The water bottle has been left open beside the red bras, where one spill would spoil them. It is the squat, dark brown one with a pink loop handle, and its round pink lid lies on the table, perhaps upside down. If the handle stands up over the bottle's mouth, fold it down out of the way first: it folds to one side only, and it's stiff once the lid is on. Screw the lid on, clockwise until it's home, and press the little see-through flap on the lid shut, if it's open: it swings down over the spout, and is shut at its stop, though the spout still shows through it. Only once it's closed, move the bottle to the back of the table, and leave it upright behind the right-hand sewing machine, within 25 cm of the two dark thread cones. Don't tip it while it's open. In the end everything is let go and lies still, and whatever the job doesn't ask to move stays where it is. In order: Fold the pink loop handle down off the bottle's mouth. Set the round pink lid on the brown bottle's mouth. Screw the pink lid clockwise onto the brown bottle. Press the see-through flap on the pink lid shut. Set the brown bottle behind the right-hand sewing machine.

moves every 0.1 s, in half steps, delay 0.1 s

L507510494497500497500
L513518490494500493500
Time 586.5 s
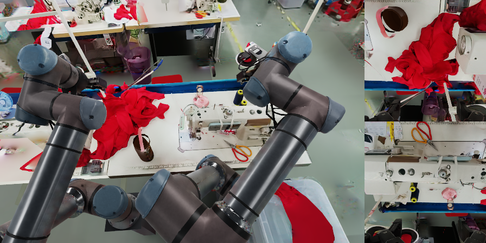C557 R570649392500587550400502497087 L411651387500587549400502495088

L531546474486500481500
L546570459477500473500
L566600443469500461500
L582622431461502453500
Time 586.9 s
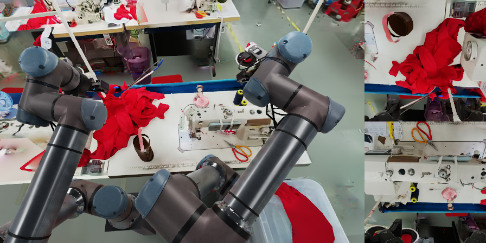C557 R570649392500587550400502497087 L414656384505589544400508495088

L593638425459502448500
L599646423458502447500
L601652426458500447500
L604654429459500450500
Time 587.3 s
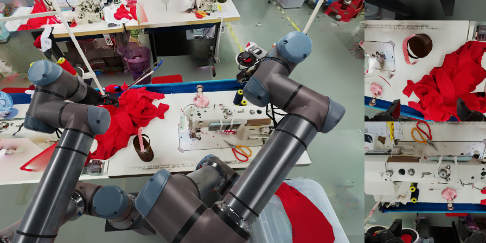C557 R570649392500587550400502497087 L426674375527592527405530492088

L600652439464500456500
L595648447469500461500
L582630461476500470500
L573614472482500477500
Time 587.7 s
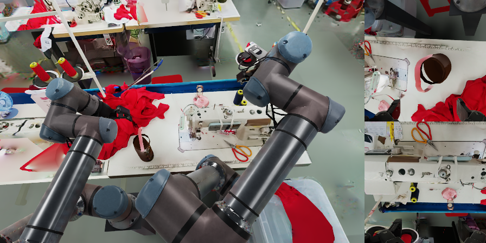C557 R570649392500587550400502497087 L437690368542589515411544487088

L555588482488500486500
L541566491492500492500
L526542496495500496500
L514526497
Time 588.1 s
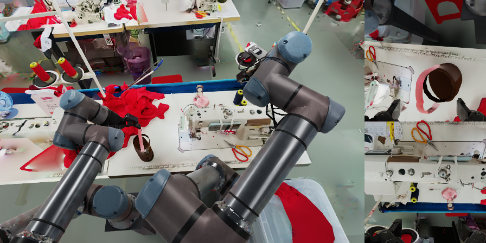C557 R570649392500587550400502497087 L444702366549587510415549484088

L507514499
L504506500
L503504499
hold
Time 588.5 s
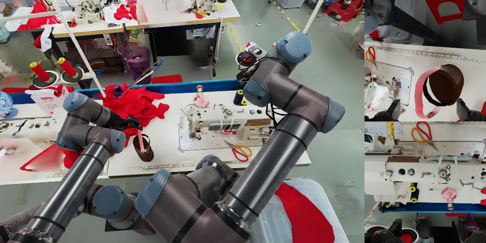C557 R570649392500587550400502497087 L445704366549587509415550484088

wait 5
L502504501
L502510501
L506526501500502500500
L509542499
L508552497502504501500
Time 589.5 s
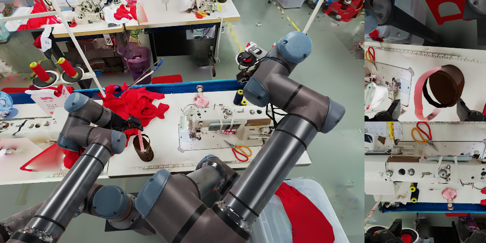C557 R570649392500587550400502497087 L446705366549587509415550484088

L503558497
L489548495
L475534493
L462520492
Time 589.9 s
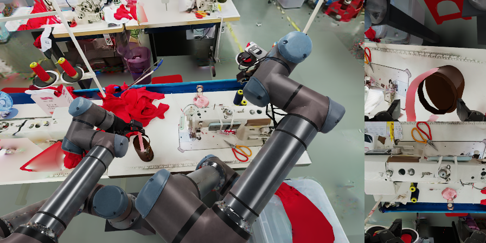C557 R570649392500587550400502497087 L446712365549587509414550486088

L457508493
L457502493
L462500492
L471496496
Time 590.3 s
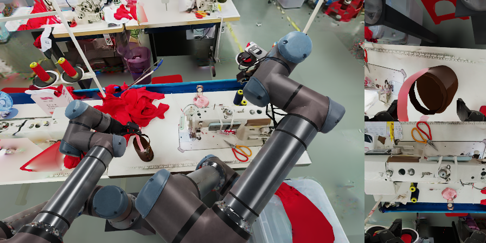C557 R570649392500587550400502497087 L441714364549587509414550486088

L477496497
L486496498
L491498501
L496498500
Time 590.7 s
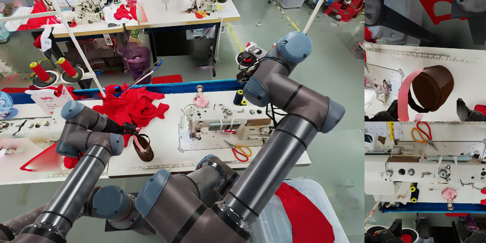C557 R570649392500587550400502497087 L439713364549587509414550486088

hold
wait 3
L496500500501502498500
L492502499
L477506497
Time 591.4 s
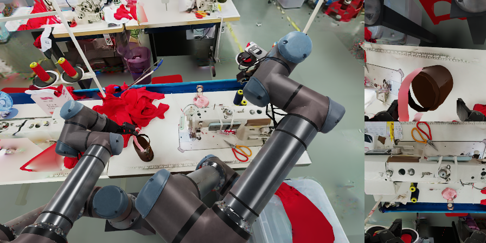C557 R570649392500587550400502497087 L438713364549587509414550486088

L466510494
L453520493
L445528492
L445540492
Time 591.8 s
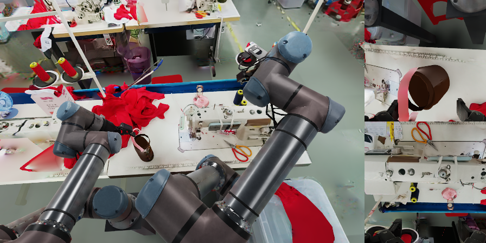C557 R570649392500587550400502497087 L434714363550586509415550487088

L446548490
L454554491
L460554492
L470550494
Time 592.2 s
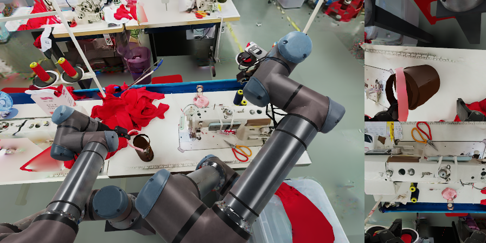C557 R570649392500587550400502497087 L427720362550586509415550487088

L476544494
L483536495
L486530496
L491524496
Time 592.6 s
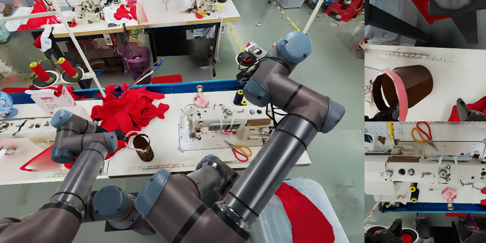C557 R570649392500587550400502497087 L424725362550586509415550487088

L493518497
L496498498
L497480501
L499450502
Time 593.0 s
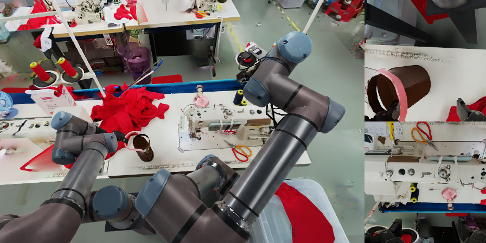C557 R570649392500587550400502497087 L424726362550586509415551487088

L498422506
L498422506
L498430504
L499452502
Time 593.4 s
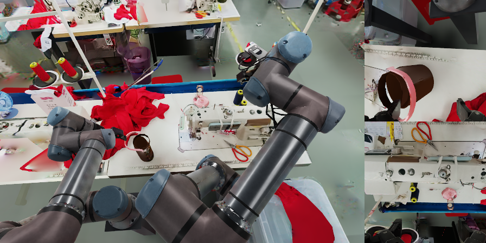C557 R570649392500587550400502497087 L423718362550586508415551487088

L499470502
L500484500
L500492500
hold
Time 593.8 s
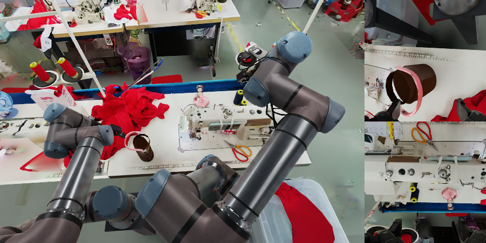C557 R570649392500587550400502497087 L423714362550586508415551487088

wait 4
L504498511499504502500
L508494523498506504500
L521484553501516509500
L533474580501522513500
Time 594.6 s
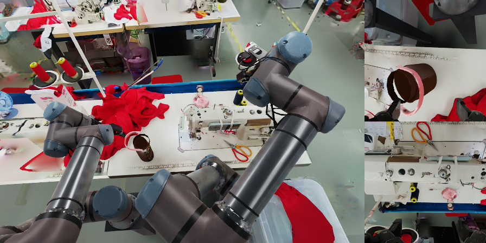C557 R570649392500587550400502497087 L424713363549587508414550488088

L555468611503532519500
L573462634504538521500
L594464645505540524500
L607466651507540525500
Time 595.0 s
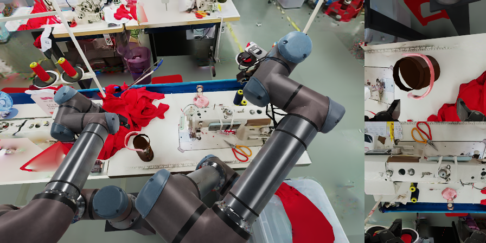C557 R570649392500587550400502497087 L429710375544590503410544499088

L621472650507540525500
L630478647505538524500
L639484642505538524500
L645490639506536522500
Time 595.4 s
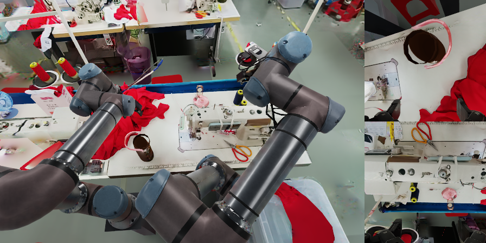C557 R570649392500587550400502497087 L444705396533594499407533517088

L650498632504534521500
L654504629505532519500
L658510624505532519500
L662516620503530519500
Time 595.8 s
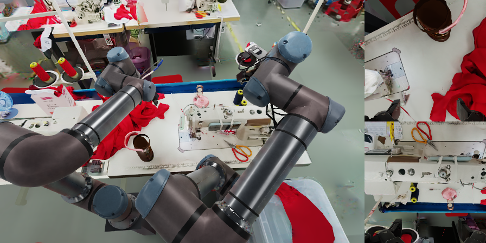C557 R570649392500587550400502497087 L462705412524597496408524531088

L664522614503530519500
L666528610504528517500
L668536605504528517500
L668544600504526515500
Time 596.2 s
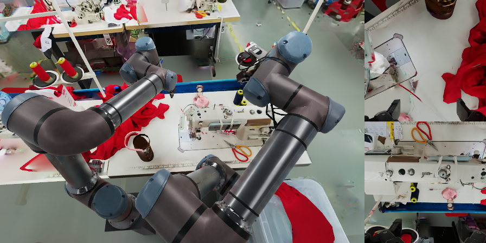C557 R570649392500587550400502497087 L479707424518598496410518541088

L669554594503524514500
L668564590503522514500
L665578582503522514500
L664588575502520512500
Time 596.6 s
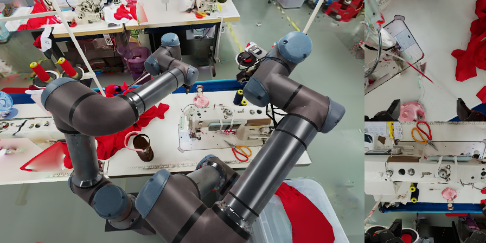C557 R570649392500587550400502497087 L502713437510599496415511551088

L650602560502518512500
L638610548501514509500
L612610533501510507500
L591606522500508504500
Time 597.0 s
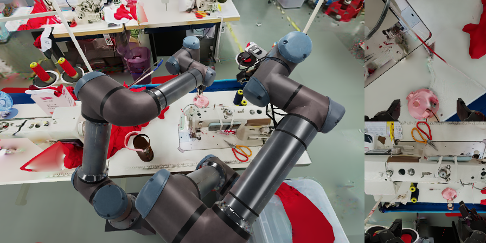C557 R570649392500587550400502497087 L518723444506600496418507556088

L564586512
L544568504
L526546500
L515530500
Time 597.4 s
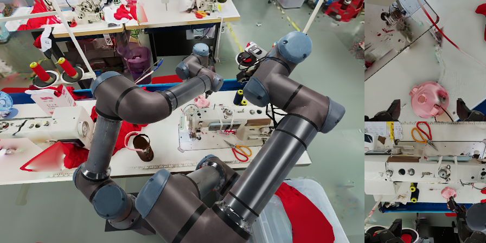C557 R570649392500587550400502497087 L527734446504600496419506559088

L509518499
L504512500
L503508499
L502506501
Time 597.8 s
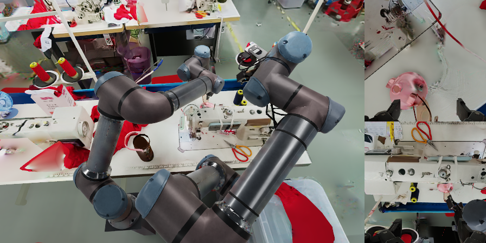C557 R570649392500587550400502497087 L528736446504600496419506559088

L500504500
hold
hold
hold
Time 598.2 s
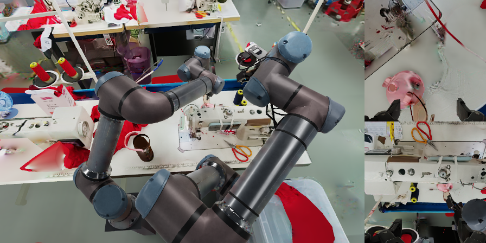C557 R570649392500587550400502497087 L528737446504600496419506559088

hold
L505500493500498500495
L510502487499496502495
L527508468497490503480
L541512450494484504480
L558516431491478505463
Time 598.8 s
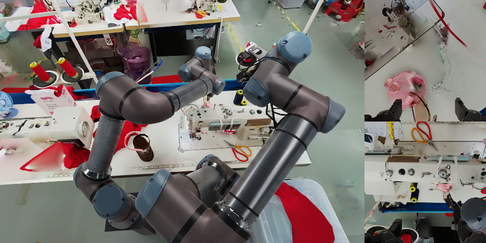C557 R570649392500587550400502497087 L529737445504600495418506557083

L571520415491474507464
L566530422491476507468
L556538430491480507472
L539546449493486506485
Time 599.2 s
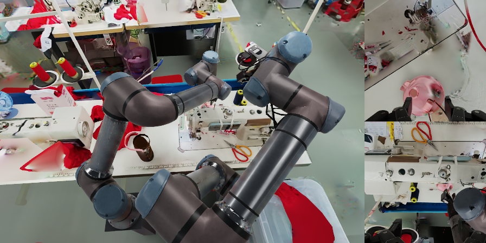C557 R570649392500587550400502497087 L537739436502600492413506549051

L523550466496492505493
L513548480
L507544488
L503534493
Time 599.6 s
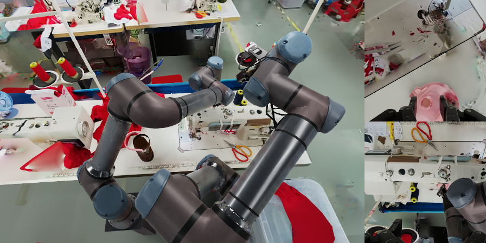C557 R570649392500587550400502497087 L541745431501600490411505545039

L502526496
L501518498500500500461
L501510498500500500461
L498506499500500500461
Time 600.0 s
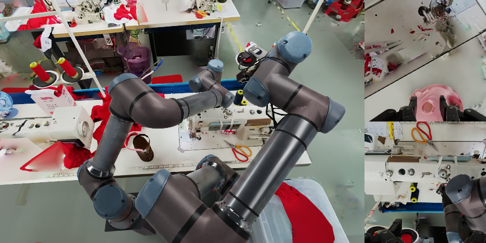C557 R570649392500587550400502497087 L541748431501600490411505545039

L498504499
L498502499500500500474
L498502499500500500479
L498502499500500500479
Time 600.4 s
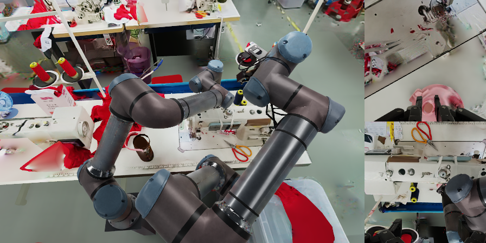C557 R570649392500587550400502497087 L541749431501600490411505545021

L498502499500500500479
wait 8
L492494508
L485488515500496500490
R489504495501500498500 L463468534500490500490
R478508491502498494500 L442448554500482500490
R448520473507498490500 L414422563500470500490
R422532460510496482500 L390400568500458500490
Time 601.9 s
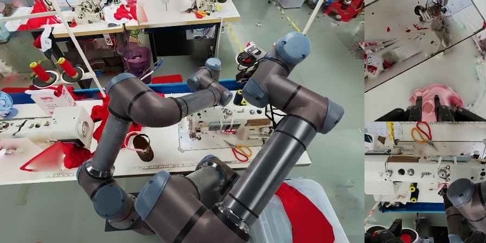C557 R568650392501586550400503496087 L537747434501599490409505542021

R391550444518492479500 L367388552500442500490
R368564432525488476500 L352382536501430498490
R352578428531482478500 L342384508501420498490
R344588427537478481500 L336388486501412498490
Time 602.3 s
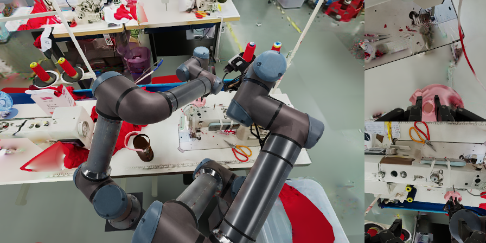C557 R554656385507582557401513493087 L520733441503600491402505517021

R339596433537470490500 L336394462500404500490
R335600438539466495500 L336400445500400500490
R332604445533458503500 L340406427500398500490
R330606451531452509500 L343412415500396500490
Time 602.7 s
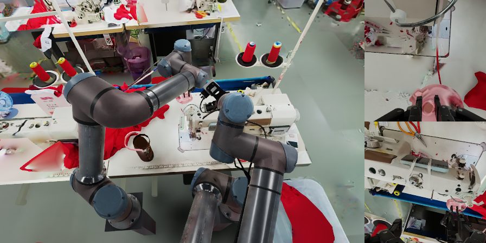C557 R537666378504573568403519485087 L503722437506600492402505482021

R325606455523446512500 L348420402501396498490
R324606459520440515500 L354424394501396498490
R322604458513436516500 L360430385501394498490
R320604458508434517500 L364434381500394500490
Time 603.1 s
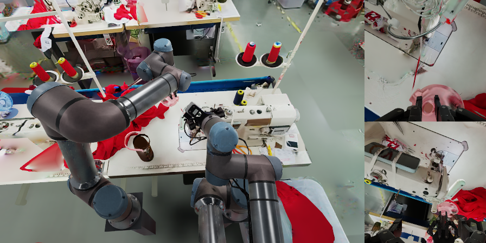C557 R514680372482564575409517463087 L483711425509600496422505438021

R318604457502430516500 L369440374500394500490
R317604454499428517500 L371442369500394500490
R320606453497426518500 L376446362500396500490
R321608451495424517500 L381450357500396500490
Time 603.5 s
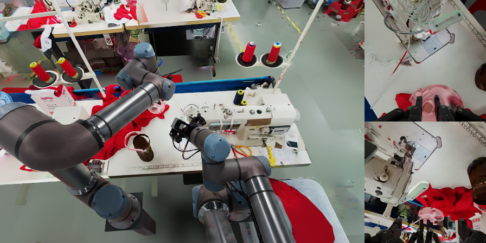C557 R494691369460561568420512441087 L469705412510600500451505413021

R330612455494426519500 L385454353500396500490
R335616459493426521500 L390456350500394500490
R357618469495432522500 L396460347500394500490
R375620477497438523500 L400464342500394500490
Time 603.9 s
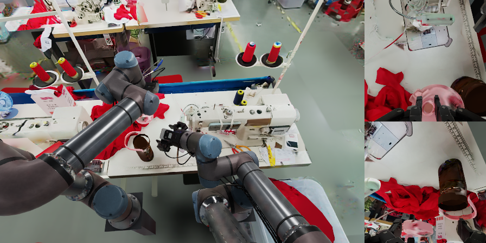C557 R471706364434558547444504417087 L453698392508600504498505400021

R402622484499448523500 L412468345502400501490
R426622490501456522500 L420472348502404501490
R451618492502468520500 L436478366502416501490
R469612496505476519500 L447482381500426500490
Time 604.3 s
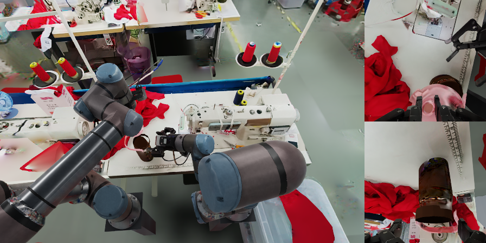C557 R459720363420551531463499407087 L443694373505600508539505408021

R485596494504484515500 L461488407500444500490
R494582493505490513500 L473492432500460500490
R501562494505494509500 L482496455500474500490
R502544494504496506500 L490498474500486500490
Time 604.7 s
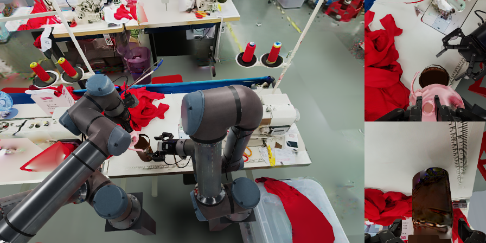C557 R457732362415545527469499405087 L439693363504600509559505419021

R502528496 L496498485500492500490
R502516496 L497498492
R501508498 L498498495
R501504498
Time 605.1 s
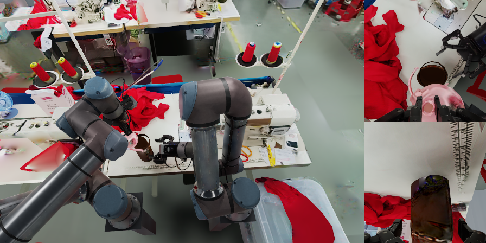C557 R458735362414544527470500405087 L438693361503600509561505421021

hold
hold
hold
hold
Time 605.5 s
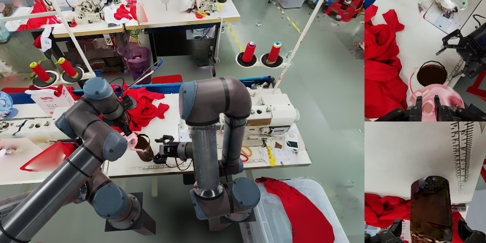C557 R458735362414544527470500405087 L438693361503600509562505421021

hold
L508506508
L515512515
L539528536500498500490
L558544553
L568558560500496500490
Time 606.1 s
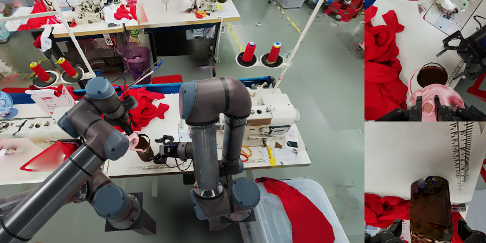C557 R458735362414544527470500405087 L440694363503600509562505421021

L571566563
L554564547
L538560534
L523548518
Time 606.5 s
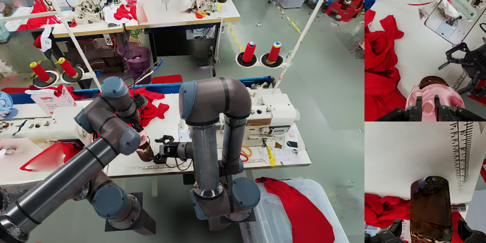C557 R458735362414544527470500405087 L448701369503600509563505422021

L511536509
L507524505
L503514503
L502508501
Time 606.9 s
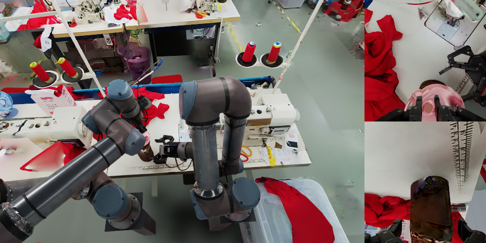C557 R458735362414544527470500405087 L450706371503600509563505422021

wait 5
L499502502
L500504500500498500490
L500510500
L498516499
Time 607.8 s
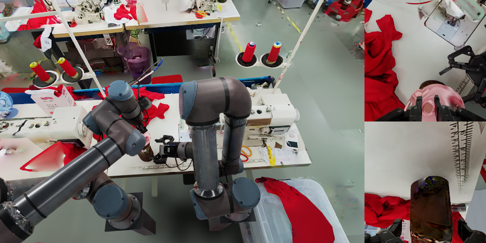C557 R458735362414544527470500405087 L450707371503600509563505422021

L498522499
L498528499
L500530500
L500532500
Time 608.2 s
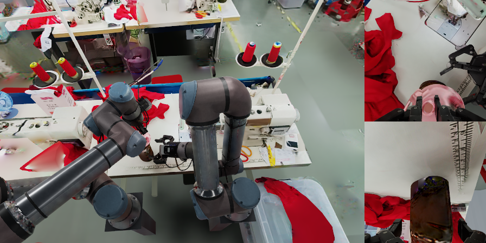C557 R458735362414544527470500405087 L450709371503600509563505423021

L500532500
L500532500
L500528500
L500524500
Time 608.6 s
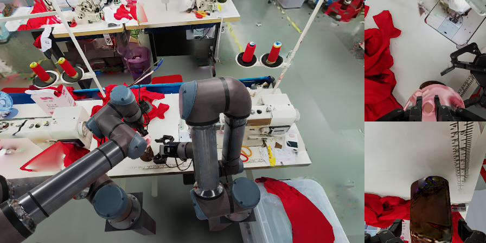C557 R458735362414544527470500405087 L450713371503600509563505423021

L500518500
L500514500
L500508500
L500504500
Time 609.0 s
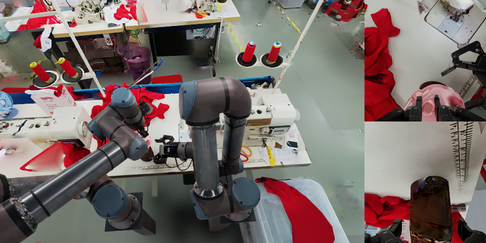C557 R458735362414544527470500405087 L450715371503600509563505423021

L499504497
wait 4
R495502502501500503500
R491502507
R477504514502500510500
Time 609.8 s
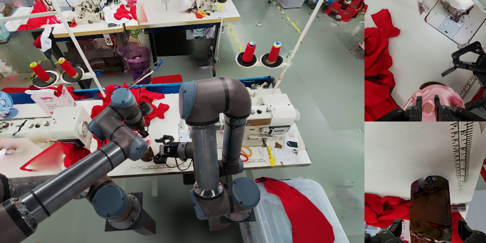C557 R458735362414543527470500405087 L450716371503599510563505423021

R465506520504500515500
R459510519503500512500
R457514519502500510500
R461514514502500505500
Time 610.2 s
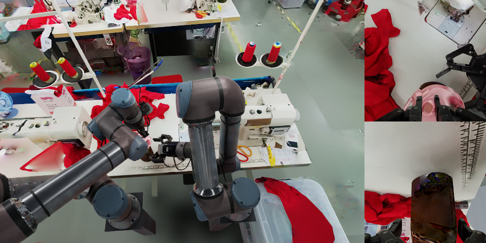C557 R453736364412539527470500405087 L450716371503599510563505423021

R467514512
R475510509
R481508505
R489506504500500500460 L499500497498498499540
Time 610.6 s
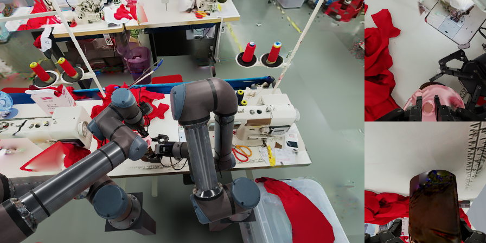C557 R450737365412538527470500404087 L450716372503599510563506423021

R494504504500500500460 L499500497498498499540
R497502503500500500460 L500500496496498498540
L502500496498500499540
R501502503500500500460 L500500500497498501540
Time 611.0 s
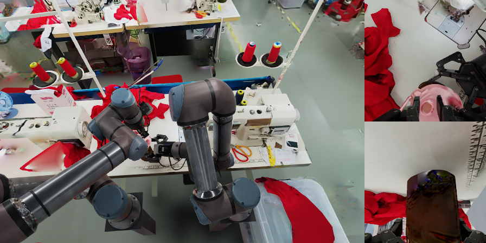C557 R449738365411537527471500404085 L450716371503600509564505423037

R501502503500500500460 L504498502497496501540
R501502503500500500460 L508500501493490501527
L512502503490484502527
L518504503488476503520
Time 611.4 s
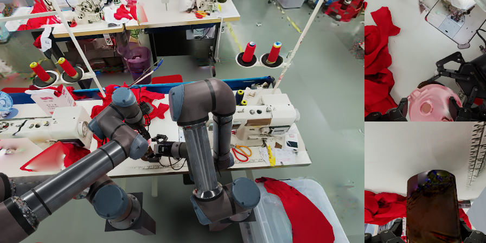C557 R449738366411537527471500404085 L450716371503600508565504424074

L522506505486470503507
L520516504488474503500
L516524503490478502500
L508530497493486501500
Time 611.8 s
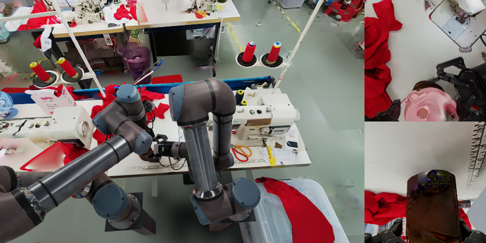C557 R449738366411537527471500404085 L452717372501600503573501432087

L502532494496492500500
L494526489
L489518484
L488514486
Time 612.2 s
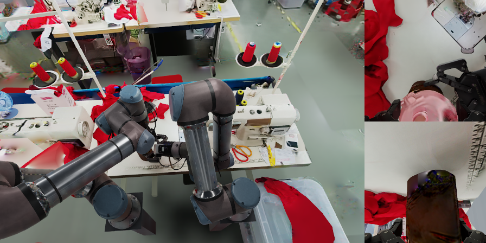C557 R449738366411537527471500404085 L453720371500600500576500435087

L491510490
L494508493
L497506497
L497504497500500500460
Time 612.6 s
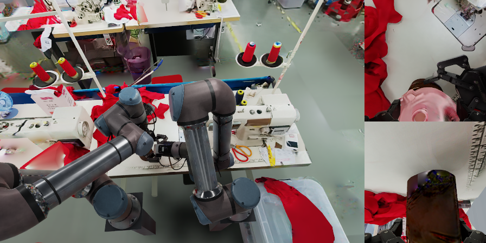C557 R449738366411537527471500404085 L452722370500600500576500435087

L499502497500500500460
L499502497500500500460
hold
L500502496498500499460
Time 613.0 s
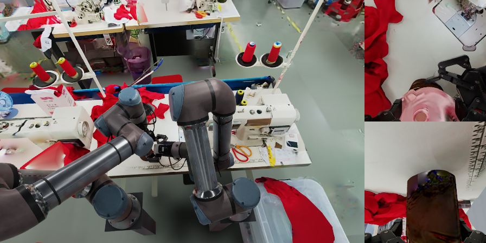C557 R449738366411537527471500404085 L451722370500600501576500435084

L500502496498500499460
L500502496498500499460
L502502496
L502502496
L502502496
L502502496
L502502496
L502502496
L502502496
L502502496
L502502496
L502502496
L502502496
L502502496
L502502496
L502502496
L502502496
L502502496
L502502496
R500502500 L501504498
R500502500 L501506498500498500490
L503506497500516500490
L505506493500532500490
L506506492500548500490
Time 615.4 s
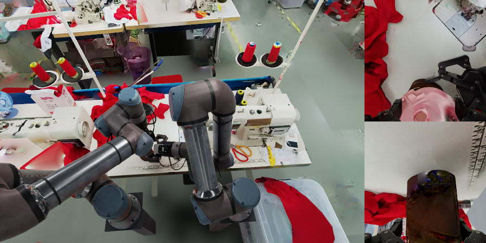C557 R449738366411537527471500404085 L452722370500600501576500434084

L507504488500558500490
L507504488500564500490
L506504485500566500490
L506504485500568500490
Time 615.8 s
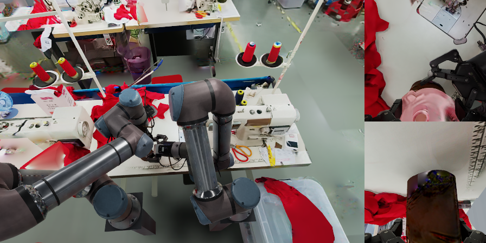C557 R449738366411537527471500404085 L453722370501600501559500419083

L504502485499568502490
L503502484499570502490
L503502484497570501490
L501502483497570501490
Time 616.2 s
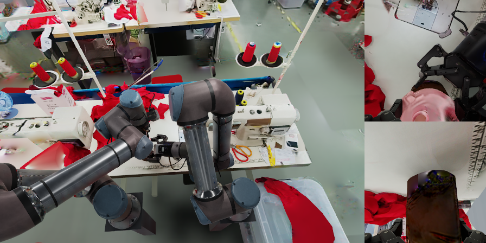C557 R449738366411537527471500404085 L453722368501600501531500405082

L500502485500566500490
L499502487500552500490
L498502488500550500490
L498502488500546500490
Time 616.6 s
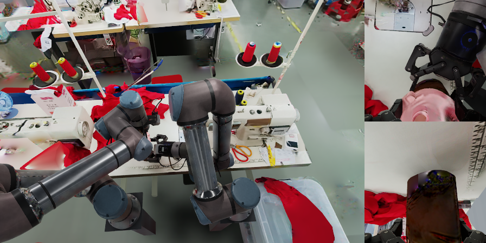C557 R449738366411537527471500404085 L454722366501600500506500400082

L498502490499544502490
L498504490499542502490
L498504490499542502490
L496502489500542500490
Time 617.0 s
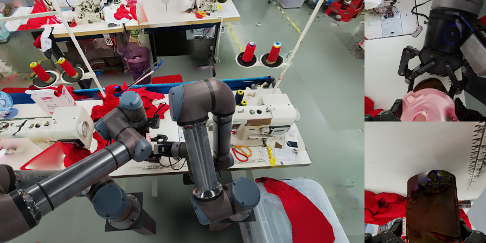C557 R449738366411537527471500404085 L454722365501600500488500401082

L497502492500536500490
L495502491500536500490
L495502491500536500490
L495502491499538502490
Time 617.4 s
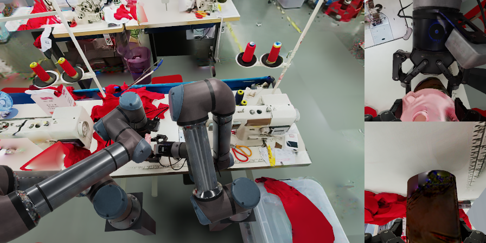C557 R449738366411537527471500404085 L454722364501600500474500403082

L496502494499532502490
L494502493499534502490
L494502493500534500490
L494502493502538501490
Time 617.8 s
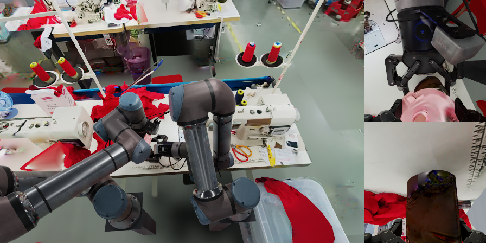C557 R449738366411537527471500404085 L453722363501600499459500409082

L494502493502532501490
L495502496502524501490
L494502498501516503490
L496504498499508502490
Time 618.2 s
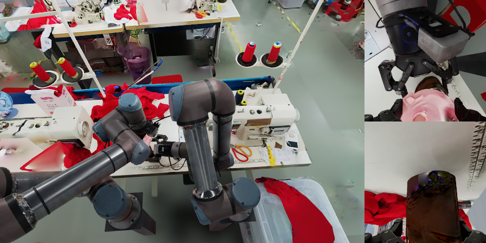C557 R449738366411537527470500404085 L453722363501600500449500414082

L496504500
L496504500
L496504500
L496502500
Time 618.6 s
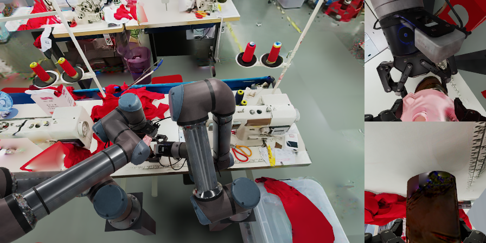C557 R449738366411537527470500404085 L453722363501600500447500415081

L496502500
L496502500
L496502500
L496504500
L496504500
L496504500
L496504500501504503490
L496506498501506503490
L494506498501512503490
L494506498502518501490
L493504497500522500490
L493506497500522500490
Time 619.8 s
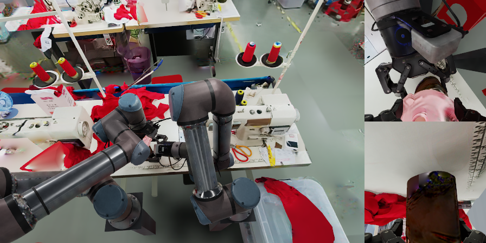C557 R449738366411537527470500404084 L453722362501600500444500417081

L493506497499518502490
L494506499499512502490
L494506499499506502490
L496506500
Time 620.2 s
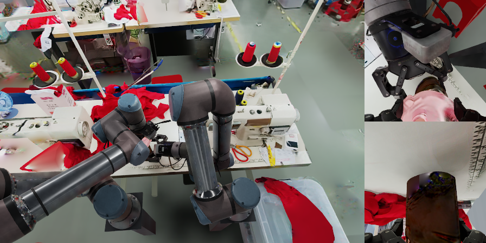C557 R449738366411537527470500404084 L453722362501600499438500422080

L495506502
L495506502
L495508502
L495508502
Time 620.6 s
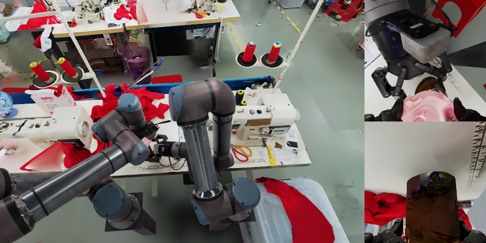C557 R449738366411537527470500404084 L453722362501600499437500422080

L495506502
L495506502
L495506502
L495506502
L495506502
L495504502501502503514
L495502502501502503508
L495502502501502503508
L495502502501502503508
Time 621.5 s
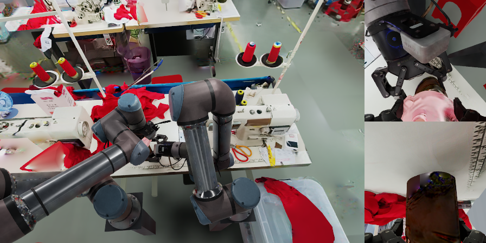C557 R449738366411537527470500404084 L453722362501600499437500422080

L495496502501500503507
L500490500
L500470500
L500450500
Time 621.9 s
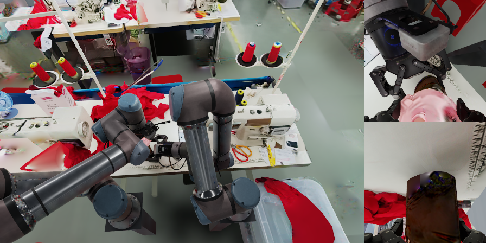C557 R449738366411537527471500404084 L452722362500600499437500423087

L490424502501496498476
L479402504501494498476
L459398504500492500460
L442400503502490501460
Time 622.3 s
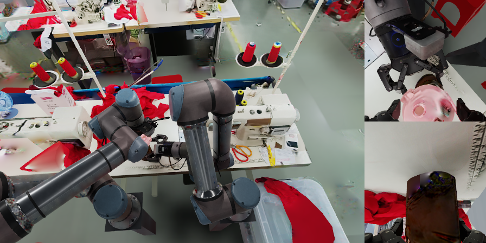C557 R449738366411537527471500404084 L451714362500600499438500422081

L418424499502492501460
L399446496502494501464
L385466494500498500461
L377478493500498500465
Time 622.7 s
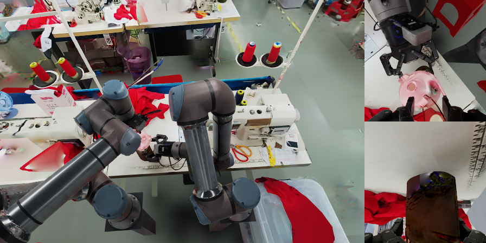C557 R449738366411537527471500404084 L442704362500600500441500420042

L381490493500500500463
L386500492500500500471
L415522494500500500484
L442542497500500500487
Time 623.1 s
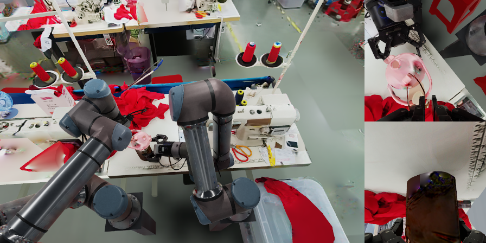C557 R449738366411537527471500404084 L426703362500600500441500419003

L475552502
L499554506
L521540511
L537524516
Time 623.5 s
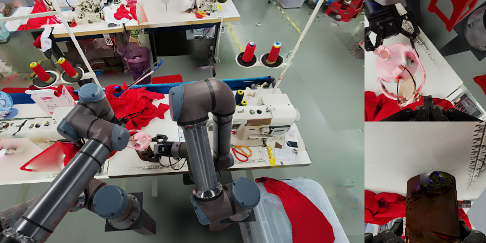C557 R449738366411537527471500404084 L423708362500600500441500419000

L546502520
L550484521
L553474523
L555468524
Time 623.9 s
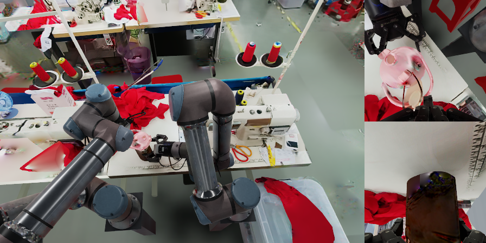C557 R449738366411537527471500404084 L428710364500600499441500419000

L559476525
L561484526
L563498525
L563508525
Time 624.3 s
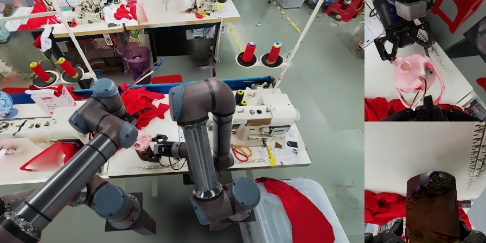C557 R449738366411537527471500404084 L435707367500600499441499419000

L560520523
L555530524
L546534520
L537538516
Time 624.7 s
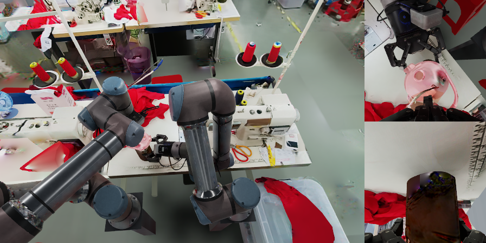C557 R449738366411537527471500404084 L442708370500600500441500419000

L527534509
L519532506
L514526504
L509522504
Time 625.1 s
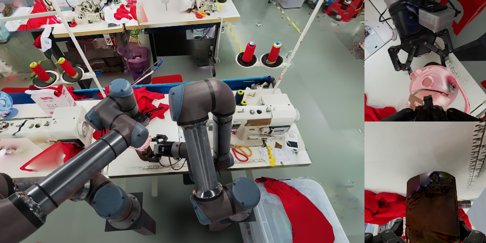C557 R449738366411537527471500404084 L446713371500600500441500419000

L507516503
L504512502
L504508502
L502506501
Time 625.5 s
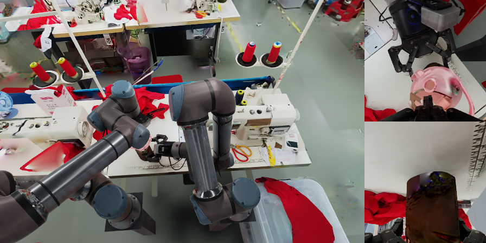C557 R449738366411537527471500404084 L446715371500600500441500419000

L501504498
L501504498
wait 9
L501506498
L501506498
L501508498
L501508498
L501508498
L501508498
L501508498
L501508498
L501508498
L501508498
L501508498
L501508498
L501508498
L501508498
L501508498
L501510498
L501510498
L501508498
L501508498
L501502498
L501496498
L501478498500500500514
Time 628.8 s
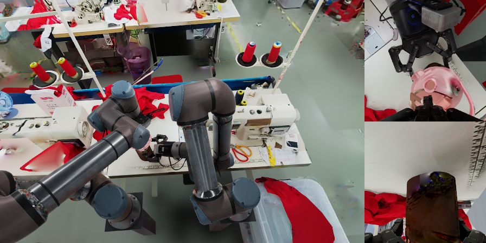C557 R449738366411537527470500404084 L447715372500600500441500419000

L501458498500500500507
L511454490503504499524
L520454483504510495524
L532468470507514494533
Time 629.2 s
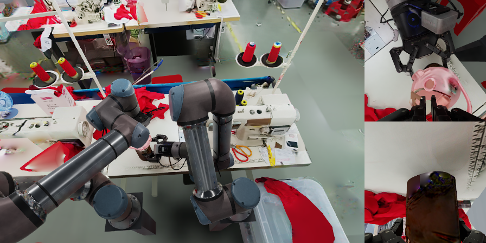C557 R449738366411537527471500404084 L447711371500600500441500420009

L542482464507518494535
L539502465507516494529
L532520470506514496524
L523534482503508497512
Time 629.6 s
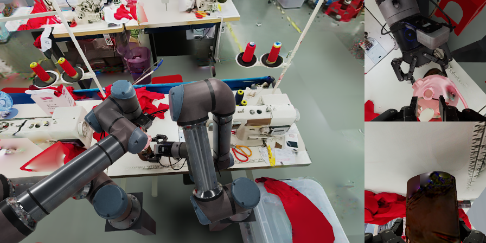C557 R449738366411537527471500404084 L452709367503600503435504424044

L516544489503506499505
L509544495
L505542498
L503534499
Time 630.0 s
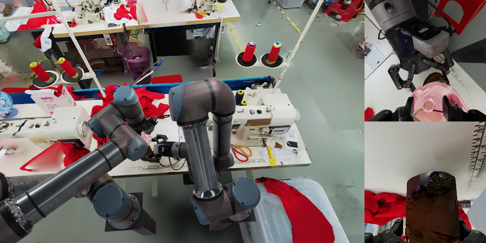C557 R449738366411537527471500404084 L453713365504600504434505425048

L502526501
L502516501500500500460
L502510501500500500460
L500506500500500500460
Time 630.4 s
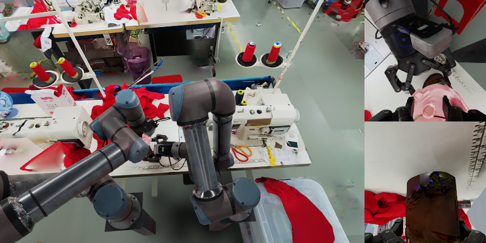C557 R449738366411537527471500404084 L454717365503600504434505425048

hold
L499496497502500501464
L500500500500500500478
L500500500500500500479
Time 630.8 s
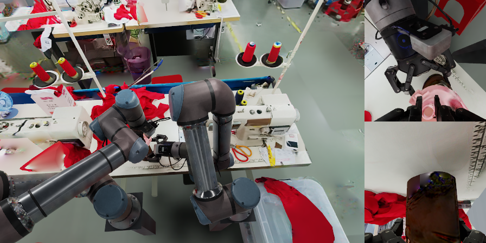C557 R449738366411537527471500404084 L454717365504600503434505425021

L502500501500500500479
L502500501
R501502503498502499514 L502500501500500500514
L502500501500500500509
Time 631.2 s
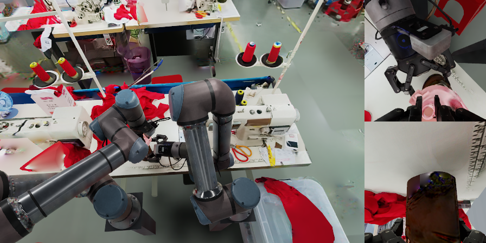C557 R449738366411537527471500404084 L454717365504600503434505425021

L502500501500500500509
L500500500500500500509
L500500500500500500505
hold
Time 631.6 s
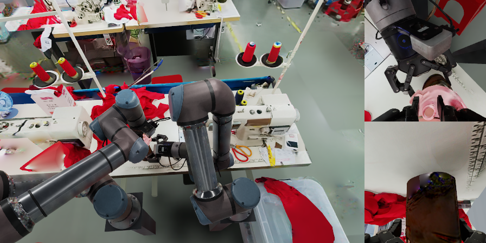C557 R449738366411537527470500405087 L454717365504600503434505425031

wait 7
L498500504
L496502505
L496502505
L496502505
L496502505500500500471
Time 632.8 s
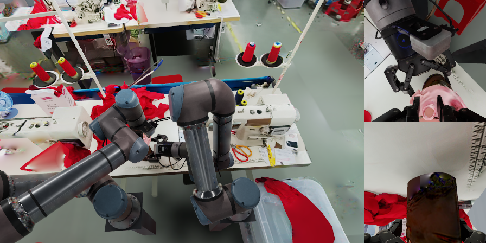C557 R449738366412538528470500405087 L454717365504600503434505425029

L497502503500500500471
L497502501500500500471
hold
L498500499500500500479
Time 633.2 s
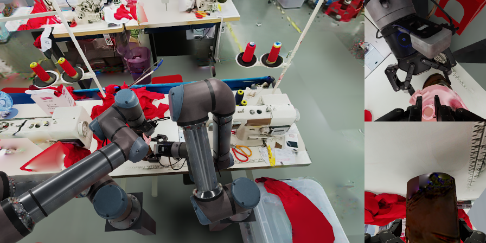C557 R449738366412538528470500405087 L453717366504600504434505425021

L498500499500500500479
L498500499500500500479
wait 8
R505500498
R511498494501500498500
R527492488498500495500 L499494502
R540486482498498490500 L500486504
R548482479496498489500 L501472509
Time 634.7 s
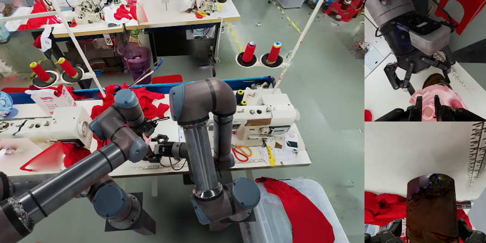C557 R450738365412538528470500405087 L453716366504600504434505425021

R548482479496498489500 L501460513
R540484482497500492500 L504458515
R532488486499500493500 L503462514
R522492490 L502472510
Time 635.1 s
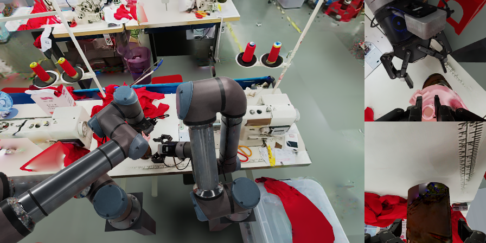C557 R456736363414543527470500404087 L453713366504600503434505425021

R512496492 L503480508
R506498496 L503488503
L503492503
L504494502
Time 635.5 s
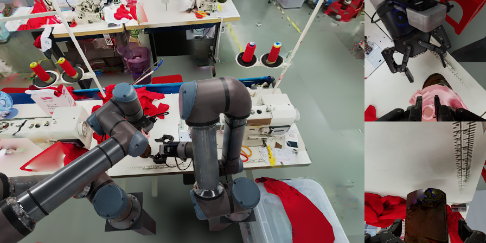C557 R458735362414544527470500404087 L453711367504600503434505425021

L504494502
L504496502
L504496502
hold
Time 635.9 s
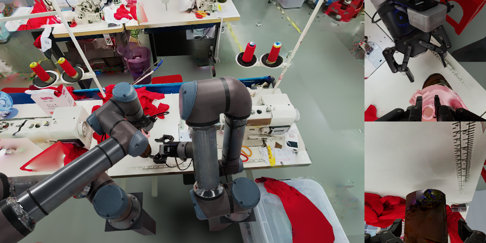C557 R458735362414544527470500404087 L453710367504600503434505425021

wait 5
L500500511
R502498501 L499498523
R503498499498500495500 L498492556
R505496498497500492500 L496488585
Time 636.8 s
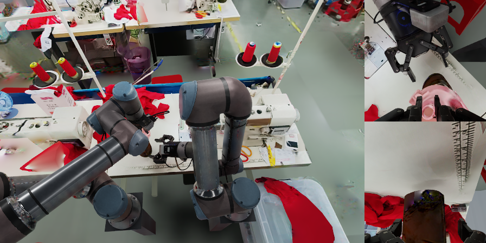C557 R458735362414544527470500404087 L453710369504600504434505425021

R505494498494502489500 L503484619502500501490
R506494496493502486500 L510482644
R506492496494502484500 L528484658
R508492497494502482500 L543486664
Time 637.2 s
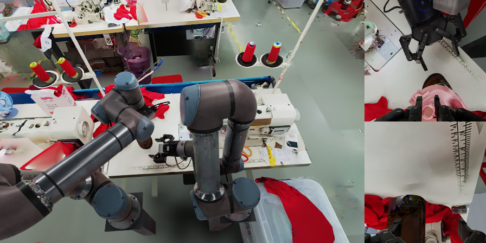C557 R458734362416548526470500405087 L454708381504600504434506425021

R508492497494502482500 L562490664
R508492497494502482500 L576494663
R507492499496500485500 L586496659
R505494498497500488500 L593498658
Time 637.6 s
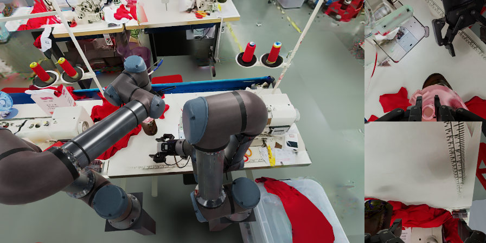C557 R460733362421556526469499405087 L462706403504600504434506425021

R505494498498500490500 L601498650
R503496499499500493500 L607500642
L616500626
L624502612
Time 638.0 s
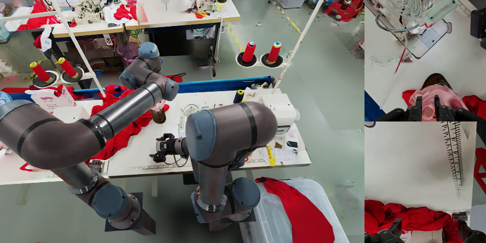C557 R460733361423559525469499405087 L473705419504600505434506425021

L635504597
L643504583
L653506566
L661506552
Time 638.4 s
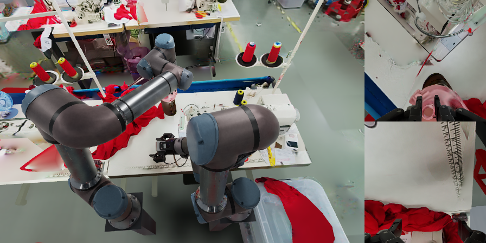C557 R460733361424559525469500405087 L489705431504600505434506425021

L669508538
L675508527
L680510521
L683510515
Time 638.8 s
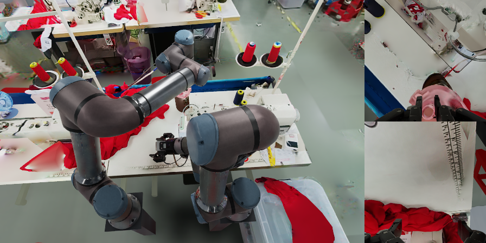C557 R460733361424559525469500405087 L509706437504600505434506425021

L684510514
L684510512
L676514510
L668518509
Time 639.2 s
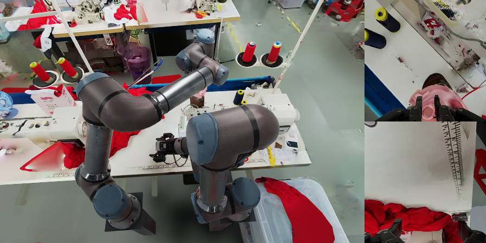C557 R460733362423559525469500405087 L531706439504600505434506425021

L630536506
L596552504
L558558503
L532560503
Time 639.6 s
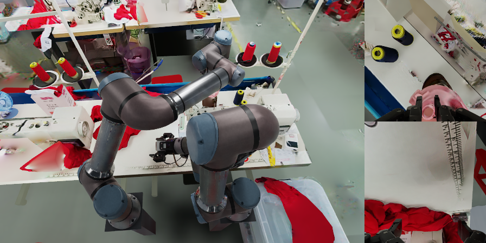C557 R460733362423559525469500405087 L548710440504600504434506425021

L516548503
L506538501
L500530500
L500522500
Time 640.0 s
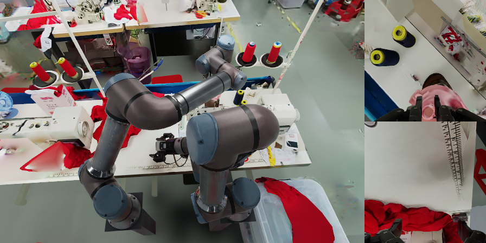C557 R460733361423559525469500405087 L551716440504600505434506425021

L498516499
L498512499
L498508499
L498506499
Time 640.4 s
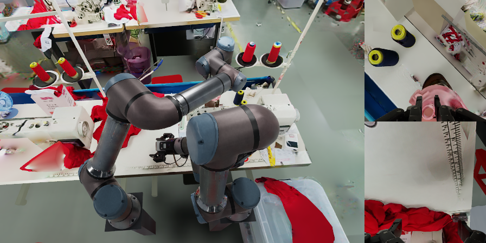C557 R460733361424559525469500405087 L552717440504600505434506425021

L498506499
L497506501
L497506501
L497506501
L497506501
L498504499
L498504499
L498504499
L498504499
L496504498502500501521
L496504500502500501521
L496504500502500501521
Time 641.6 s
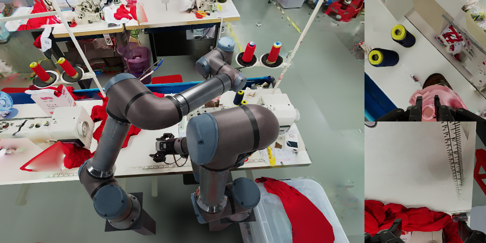C557 R460733361424559525469500405087 L552717440504600505434506425021

L496502500499500502521
L494504499499500502517
L496504498
L497502501
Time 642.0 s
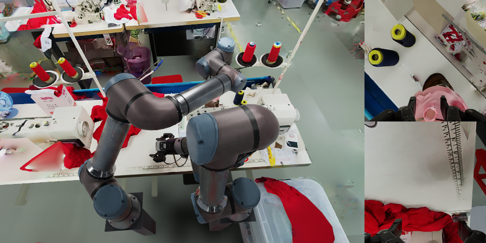C557 R460733361424559525469500405087 L552717440504600505434507425042

L497502501
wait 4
L497488501
L497476501
L497440501500500500514
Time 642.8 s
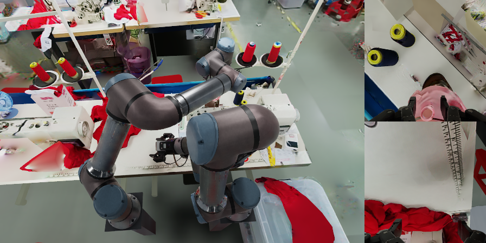C557 R460733361424559525469500405087 L551717440504600505434506425042

L499406502500500500514
L501388503501500498521
L501380503501500498521
L499398502501500498513
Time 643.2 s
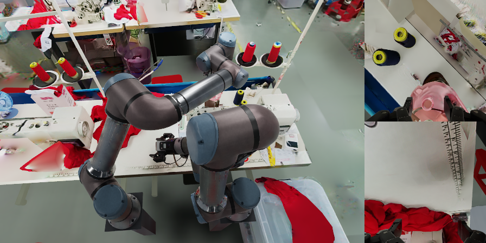C557 R460733361424559525469500405087 L551709440503600505434506425054

L500418500501500498510
L498442499
L500462500
L500476500
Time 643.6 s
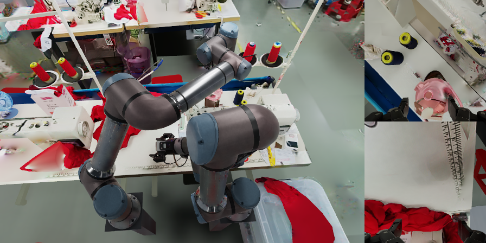C557 R460733361424559525469500405087 L551700440503600505434506425065

L500482500
L500486500
L500488500
L500490500
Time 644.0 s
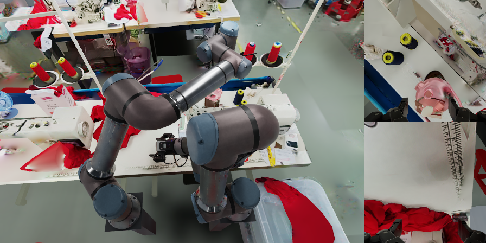C557 R460733361424559525469500405087 L551699440504600505434506425066

L500492500
L499496502
hold
hold
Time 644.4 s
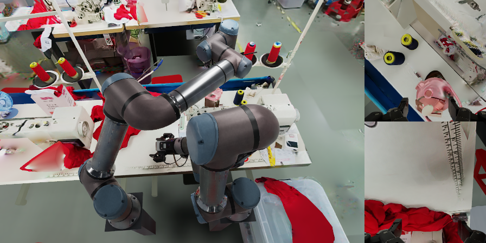C557 R460733361424559525469500405087 L551697440504600505434507425066

hold
hold
hold
hold
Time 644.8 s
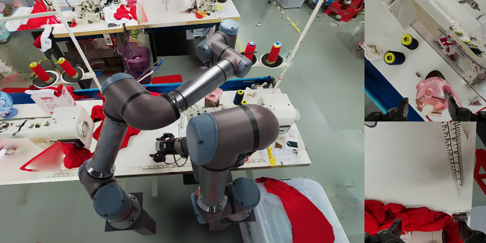C557 R460733361424559525469500405087 L551697440504600505434507425066

hold
hold
hold
hold
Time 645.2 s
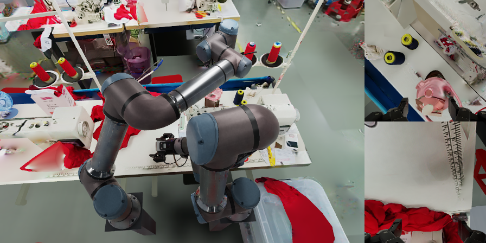C557 R460733361424559525469500405087 L551697440504600505434507425066

hold
hold
hold
hold
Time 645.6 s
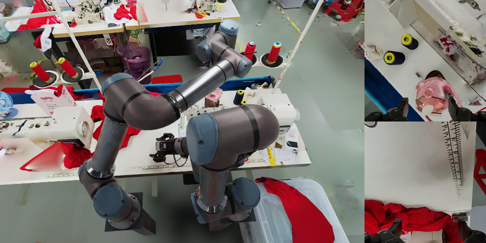C557 R460733361424559525469500405087 L551697440504600505434507425066

done
